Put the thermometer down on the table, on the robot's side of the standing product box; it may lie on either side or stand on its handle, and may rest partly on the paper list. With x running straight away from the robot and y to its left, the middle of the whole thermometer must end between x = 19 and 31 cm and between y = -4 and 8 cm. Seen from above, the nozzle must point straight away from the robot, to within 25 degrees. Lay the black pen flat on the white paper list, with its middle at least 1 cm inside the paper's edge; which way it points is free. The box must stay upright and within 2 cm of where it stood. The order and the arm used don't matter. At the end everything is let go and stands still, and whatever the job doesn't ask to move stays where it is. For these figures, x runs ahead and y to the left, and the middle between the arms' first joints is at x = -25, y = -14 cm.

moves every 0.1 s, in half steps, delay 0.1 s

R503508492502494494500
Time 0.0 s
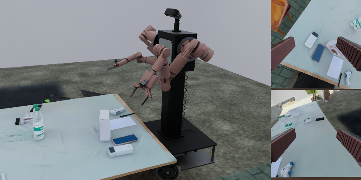C520 R434645791413536467475527593082e566632799 L499637582448583481427468561082e547625625

R507518488504490489500 L501504503
R512528479507482481500e464536583 L501504503
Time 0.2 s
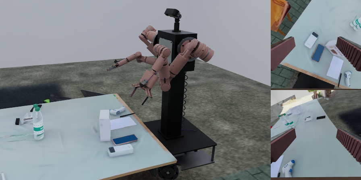C520 R435647789416540463473527592082e563635804 L498637582448583481427468561082e547625625

R515538469507474475500e438546612
R519546460509464474500
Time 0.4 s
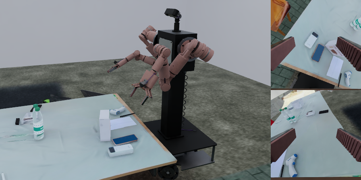C520 R437652785425549456467529590082e557639813 L498637582448583481427468561082e547625625

R522552451507456469500
R527560444506454470500e385522584
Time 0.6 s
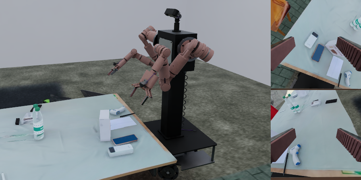C520 R441658780440560446456532584082e545643822 L498637582448583481428468561082e547625625

R531564437506452472500e401508562
R544572431511456476500
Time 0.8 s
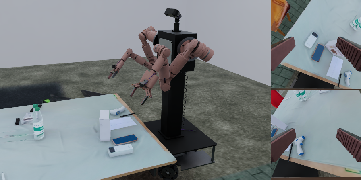C520 R444666773458567438446536576082e534645828 L498637582448583482428468561082e547625625

R545570429514462484500
R552570425519468490500
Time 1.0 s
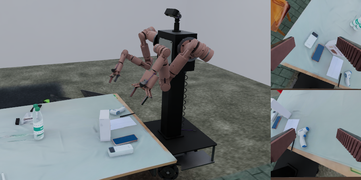C520 R450674765472573437437536569082e528645828 L498637582448583482428468561082e547625625

R554570426524474494500
R559566426530480500500
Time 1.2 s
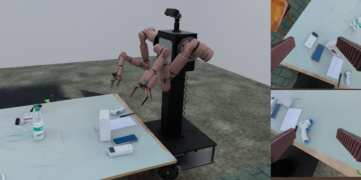C520 R454680759478578441433532567082e527645826 L498637582448583482428468561082e547625625

R561562426537486505500
R557554431536488507500
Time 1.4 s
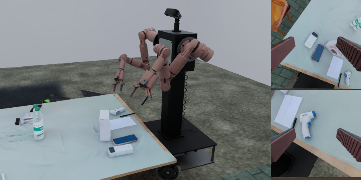C520 R460688751482585451429523566082e527645819 L498637582448583482428468561082e547625625

R550548437531490507500
R544540450526492505500
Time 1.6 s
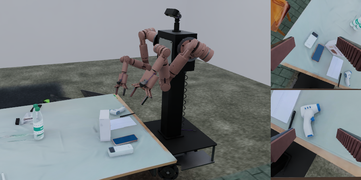C520 R466694745481591462426512566082e529644812 L498637582448583482428468561082e547625625

R536532458522492504500
R525522471516494502500
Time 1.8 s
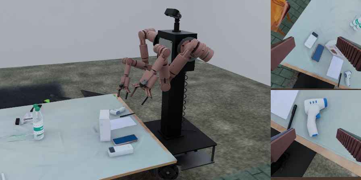C520 R470698740480594471424504565082e531643806 L498637582448583482428468561082e547625625

R519514477510496502500
R509510488
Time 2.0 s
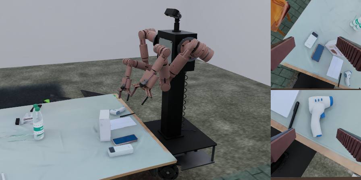C520 R473700737480595477423499564082e531642801 L498637582448583482428468561082e547625625

R505504498
hold
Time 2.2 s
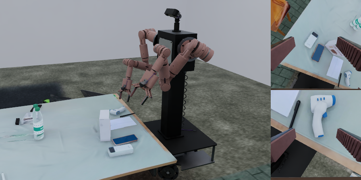C520 R474700735480595476422499563082e532642800 L498637582448583482428468561082e547625625

hold
hold
R499504502
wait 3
R497514497500500500485
R494526494501500498485
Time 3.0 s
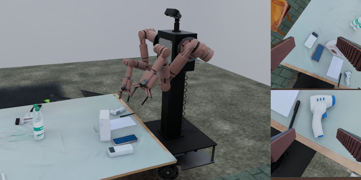C520 R473701735480595476422499563078e531642800 L498637582448583482428468561082e547625625

R489544490501500498489
R485556484
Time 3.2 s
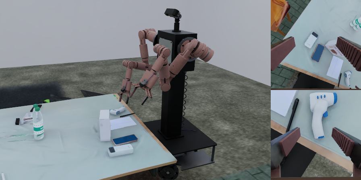C520 R473705734480595477422499563067e531642800 L498637582448583482428468561082e547625625

R490554488
R491550490
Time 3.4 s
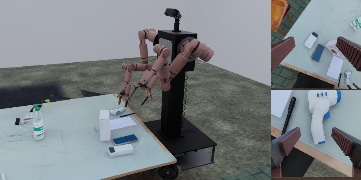C520 R471711732480595477422499563067e530641800 L498637582448583482428468561082e547625625

R493536491
R496524494
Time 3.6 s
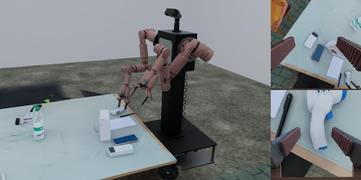C520 R470716731481595477422499563067e530641799 L498637582448583482428468561082e547625625

R499512497
hold
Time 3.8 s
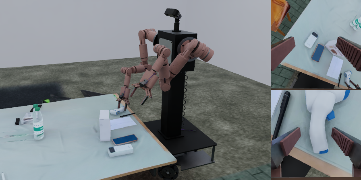C520 R470718731481595477422499563067e529641799 L498637582448583482428468561082e547625625

hold
hold
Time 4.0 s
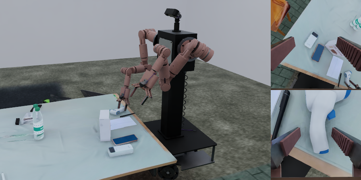C520 R470718731481595477422499563067e529641799 L498637582448583482428468561082e547625625

R498500499500500500460
R498500499500500500460
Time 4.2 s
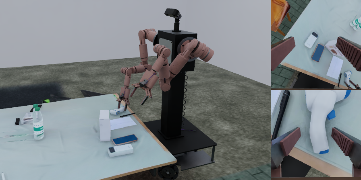C520 R470718731481595477422499563061e529641799 L498637582448583482428468561082e547625625

R500500500500500500460
R500500500500500500465
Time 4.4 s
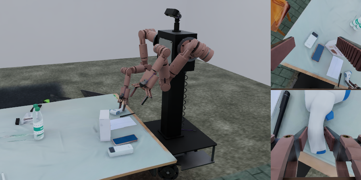C520 R470718731481595477422499563035e529641799 L498637582448583482428468561082e547625625

R500500500500500500466
R500500500500500500466
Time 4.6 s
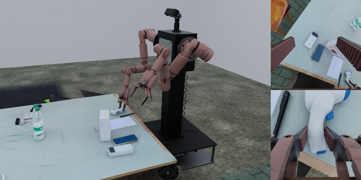C520 R470718731481595477422499563035e529641799 L498637582448583482428468561082e547625625

R500484500 L499508515497510497500
R500468500 L497516526496522494500
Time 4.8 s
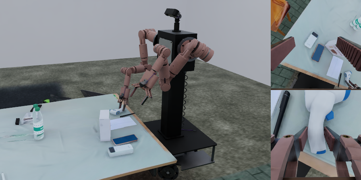C520 R470718731481595477422499563035e529641799 L498637582448583482428469562082e548625625

R502454488500494500490 L493530542493540489500
R504444476500490500490 L490540556488552485500e514510516
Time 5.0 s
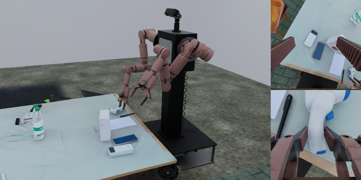C520 R470712731482596477421500562035e528641798 L497641588449585488439474574082e549626626

R511456440500474500490 L489550571486564484500e521516518
R518470409502460501490 L488556587488574485500
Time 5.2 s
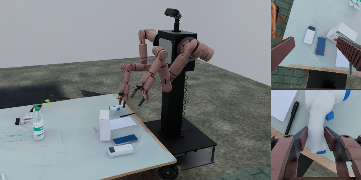C520 R471708727483596476418499557035e526640795 L496645593451587493452480585082e551628626

R523482394500454500490 L490558586489578490500
R525490384498448499490 L490560588489580494500
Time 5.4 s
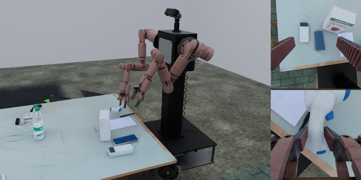C520 R474705713488596474408499538035e520637788 L494652605456590506487487598082e555631627

R525498390500450500490 L490562588488578498500
R523502394497454501490 L491562590487578502500
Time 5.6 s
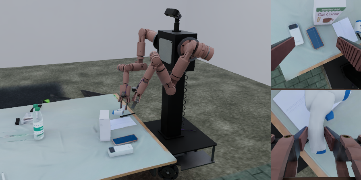C520 R477706701494596472402499519035e515632780 L492659615459590514518492598082e559633626

R519520418497466501490 L491562590486578503500
R514538443498476499490 L491562590487580506500
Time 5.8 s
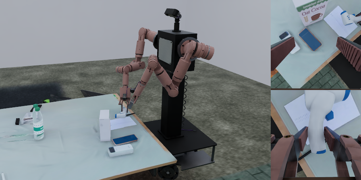C520 R479707691497595470400499504035e511628774 L491665626463591521547498588082e563636624

R508542471498486499490 L492562593488580510500
R501542492 L491564595487578512500
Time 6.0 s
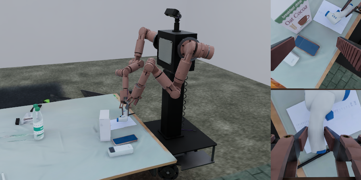C520 R480711688499595469400499499035e509625772 L490670634466590526567503575082e565637622

R500532500 L493560589489572513500
R501520503 L495554579489566513500
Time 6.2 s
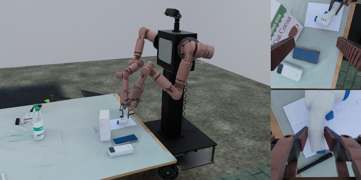C520 R480716687500595469400499498035e509625771 L488677644470590531585511551082e566638619

R502510501 L495544566491554512500
L496536554494544511500
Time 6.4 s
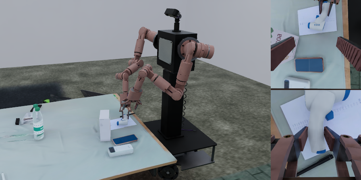C520 R480717688500595469400499498035e508624771 L488683654474590535595518524082e566638617

L495526537495532507500
L498516525498520506500
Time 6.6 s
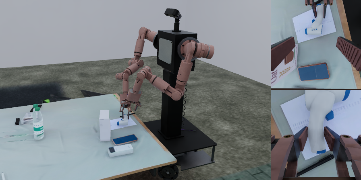C520 R480717688500595469400499498035e508624771 L487687659476590537597521511082e565638616

L498506512499510504500
hold
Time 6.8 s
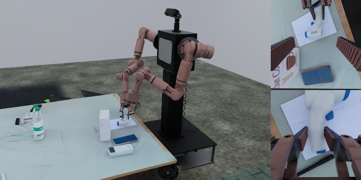C520 R480717688500595469400499498035e508624771 L487687660476589538597523507082e565637616

hold
hold
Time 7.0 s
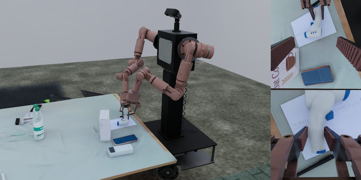C520 R480717688500595469400499498035e508624771 L487687660476589538597523507082e565637616

R500500500500500500524
R500502500500500500524
R498502499500500500521 L497510514
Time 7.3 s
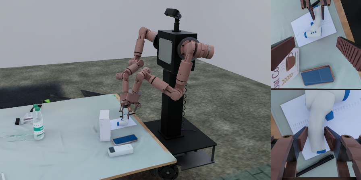C520 R480717687500595469400499498054e508624771 L487687660476589538597523507082e565637616

R500502500502500501505 L495520530
R501484504 L493536555
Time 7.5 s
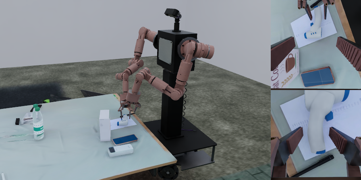C520 R480718687500595469400499498058e508624771 L486689663476589538597523507082e565638618

R500466511 L491548573
R499448521500506500500 L491544571
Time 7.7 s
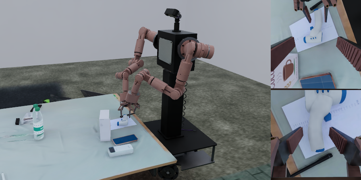C520 R480713688499595469400499499058e509625772 L485695671476589538597523507082e564638622

R502436530501512498500 L492538563
R508452541503532499500 L496528545
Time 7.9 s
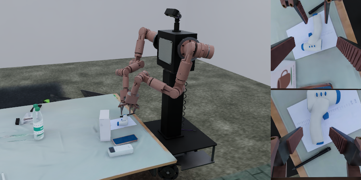C520 R481708691499595470400500502058e511627774 L484698677476590538597523507082e564637625

R512470549505550498500 L498518529
R520486552505564498500e555522524 L497506514
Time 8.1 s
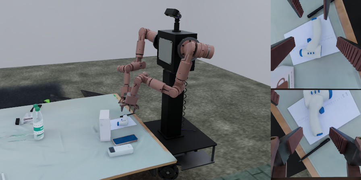C520 R481703696495596472402500518058e515630777 L484701681476590538597523507082e564637628

R522496557504574499500e563520525
R523500555502568501500
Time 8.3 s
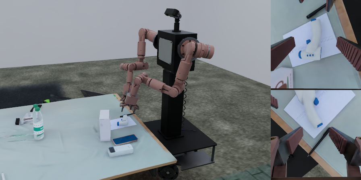C520 R483702704487597478414500551058e523633780 L484702682477590538597523506082e564637628

R522502551499562502500 Le495500485
R520502539497550501500 Le495500483
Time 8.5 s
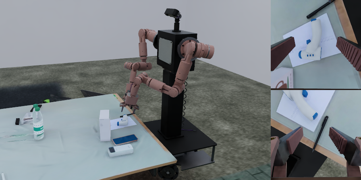C520 R485702710481596482429499571058e531634781 L484702682476590538597523507082e563637627

R516502531497542501500e527508520
R511502523497530501500e508508520
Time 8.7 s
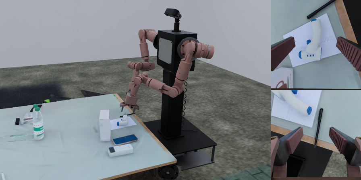C520 R488702713478596484443500582058e535634783 L484702682476590538597523506082e563637627

R503500516499518502500
R503502510500508500500
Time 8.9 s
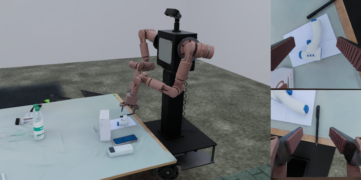C520 R488702715476596485447500585058e535635784 L484702682476590538597523506082e563637627

hold
hold
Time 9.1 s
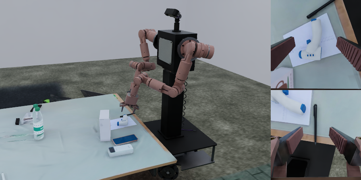C520 R488702716476596486450500586058e536635785 L484702682476590538597523506082e563637627

hold
hold
R506516502499500502469 L497512508502500501484
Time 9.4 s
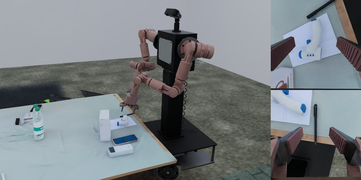C520 R488702716476596485449500586058e536635785 L484702682476590538597523506082e563637626

R511530504499500502469 L495524513502502501484
R504550501500500500480 L493540519501504498489
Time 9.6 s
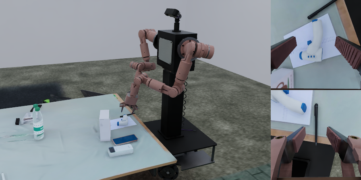C520 R489704716475596485449501586038e537635786 L483703683476589538597523506072e562636627

R492564497e473508509 L491554526
R491556497e468506506 L489550524
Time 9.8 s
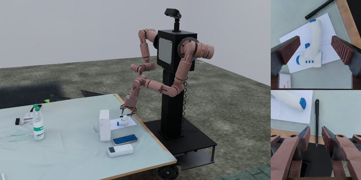C520 R489712715475596485450501586026e535636787 L482710686477589539597523505066e561635628

R489544496 L491542520
R492530497 L493530514
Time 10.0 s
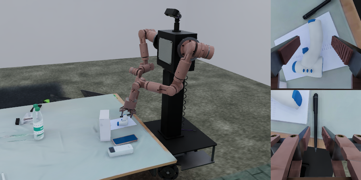C520 R488716715475596485449500586026e533637788 L481714688477589539597523505066e560635630

R494520500 L497522509e485492495
R496510499 L499512504e489496490
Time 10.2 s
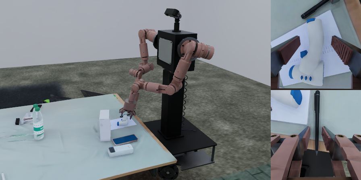C520 R487719714475596485449500586026e532637787 L480717690477589539597522505066e558634630

L499504497
hold
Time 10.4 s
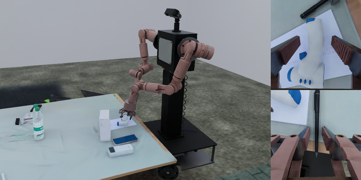C520 R487720714475596485449500586026e532636787 L480718690477589539597523505066e557633629

hold
hold
R500500500500500500474 L502500501500502500460
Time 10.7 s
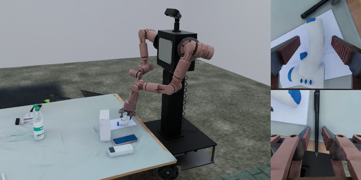C520 R487720714475596485449500586026e532636787 L480718690477589539597523505066e557633629

R500500500500500500474 L502500501500502500460
R500500500500500500486 L500500500500500500460
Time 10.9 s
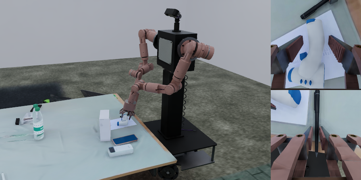C520 R487720714475596485449500586008e532636787 L480718690478589539597523505036e557633629

R500500500500500500493 L500500500500500500464
R500500500500500500493 L500500500500500500464
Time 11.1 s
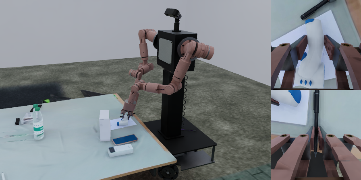C520 R487720714475596485449500586008e532636787 L480718690478589539597523505036e557633629

R500500500500500500493 L500500500500500500464
R500484500 L500484500
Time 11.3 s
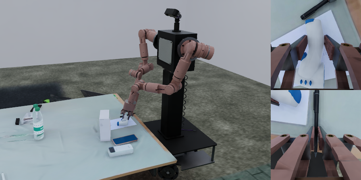C520 R487720714475596485449500586008e532636787 L480718690478589539597523505036e557633629

R500470500 L500468500
R493460485501494498493 L495462483499498502490
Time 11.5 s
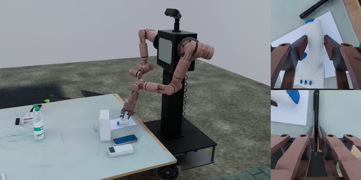C520 R486718715475596485449500586008e532636787 L480715690478589539597522505036e557633629

R486456469499486497493 L491458467499494502490
R479468452496480499493 L485474435500488500490
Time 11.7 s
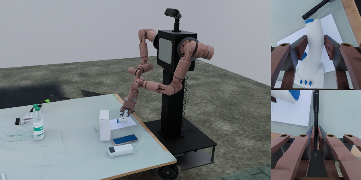C520 R486713713477596485446500584008e530636785 L479710688477589539597523506036e558634627

R473482446499478497493 L478490407498484499490
R474490448499478497493e443482471 L475496398498484499490
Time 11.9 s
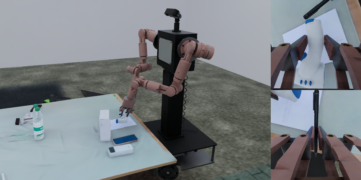C520 R484711707479596482439502579008e526634782 L477708679475589537597523511036e559635623

R476494449496478499493e444482478 L475500398500484500490
R473508452496478499493 L480512414500486500490
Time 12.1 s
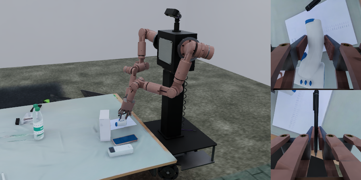C520 R481710701482596479432503574008e520632779 L475708668473590535596522517036e560635618

R474520448496478499493 L485524431500488500490
R486530469498486499493 L491534461500492500490
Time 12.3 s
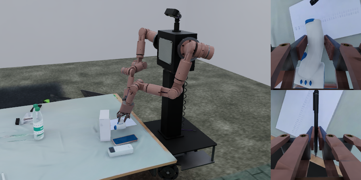C520 R479711695484596476426505567008e516630776 L473710659471589534595523522036e560635615

R495534492 L497540484
R498528499 L499530496
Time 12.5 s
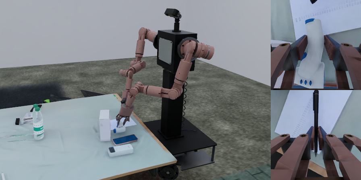C520 R478716693485596475423505564008e513628774 L472715656470589533594523524036e560635613

R500520500 L501520498
R500508500 L500508500
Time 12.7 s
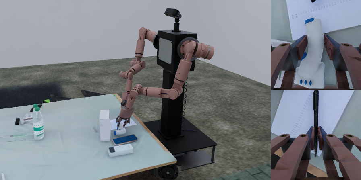C520 R477718692485596474424506564008e513628774 L472717655470589533594523524036e560635614

hold
hold
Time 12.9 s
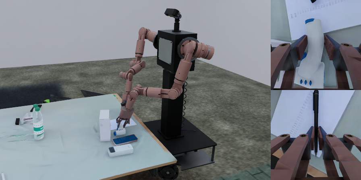C520 R477718692485596474424506564008e513628774 L472718655470590533595522524036e560635614

hold
hold
R500502500500500500519 L500502500500500500523
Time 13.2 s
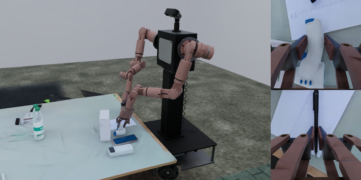C520 R477718692485596474424506564008e513628774 L472718655470590533595522524036e560635614

R501502498500500500519 L500502500500500500523
R500500500500500500515 L499500502500500500520
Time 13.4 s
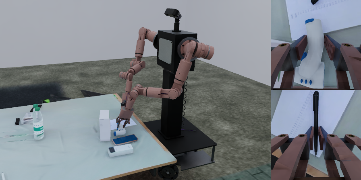C520 R477718693485596474424505564017e513628774 L472718655470590533594523524045e560635614

R499502502
R501486503 L506486496
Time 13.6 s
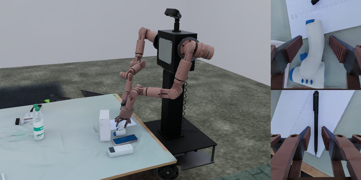C520 R477718692485596474424505564025e513628774 L472717656470589533594523524057e560635614

R504470506 L510472489
R506450513 L516452480
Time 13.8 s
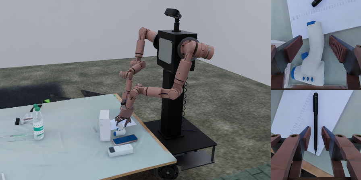C520 R477716693485596475424506564025e513628775 L472715655470589534595523524057e561635613

R510434520 L523438472
R510432531 L530438464
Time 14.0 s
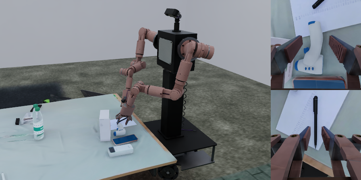C520 R478707696485596475424505564025e515630777 L475707652470589533595523523057e564636610

R511434540 L536438458
R509446539 L536452460
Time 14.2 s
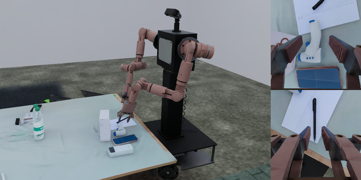C520 R479702699485596475424506564025e515632780 L478702648470589533595523523057e566637607

R506460536 L529464466
R505474527 L521476476
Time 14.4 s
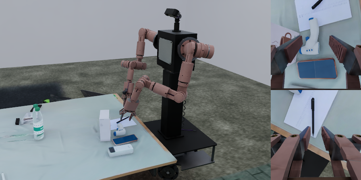C520 R481695704485596474424506565025e516634783 L483696644470589533594523524057e569637604

R502482518 L514486484
R501490509 L507492492
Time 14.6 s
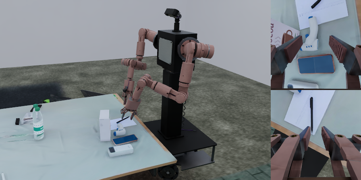C520 R481693706485596474424506565025e516634784 L484694642470589533594523524057e570637602

hold
hold
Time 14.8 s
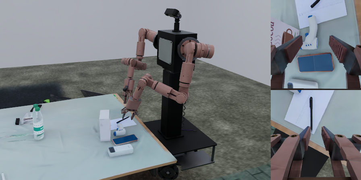C520 R481693707485596474424506565025e516635785 L485694641470589533594523524057e571637602

hold
hold
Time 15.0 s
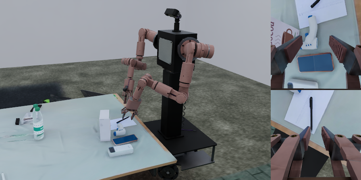C520 R481693707485596474424506565025e516635785 L485694641470589533594523524057e571637602

hold
hold
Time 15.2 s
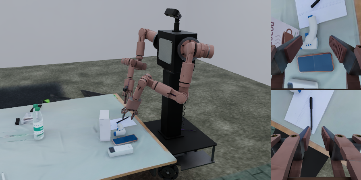C520 R481693707485596474424506565025e516635785 L485694641470589533594523524057e571637602

hold
hold
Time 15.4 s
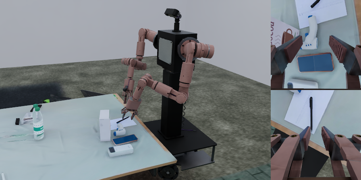C520 R481693707485596474424506565025e516635785 L485694641470589533594523524057e571637602

hold
hold
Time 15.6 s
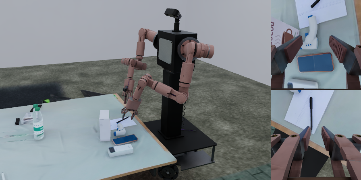C520 R481693707485596474424506565025e516635785 L485694641470589533594523524057e571637602

hold
hold
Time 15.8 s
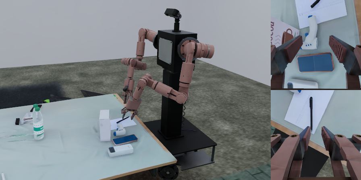C520 R481693707485596474424506565025e516635785 L485694641470589533594523524057e571637602

hold
hold
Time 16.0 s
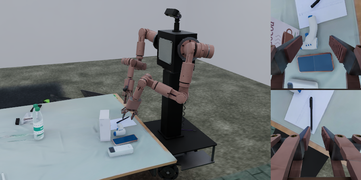C520 R481693707485596474424506565025e516635785 L485694641470589533594523524057e571637602

done
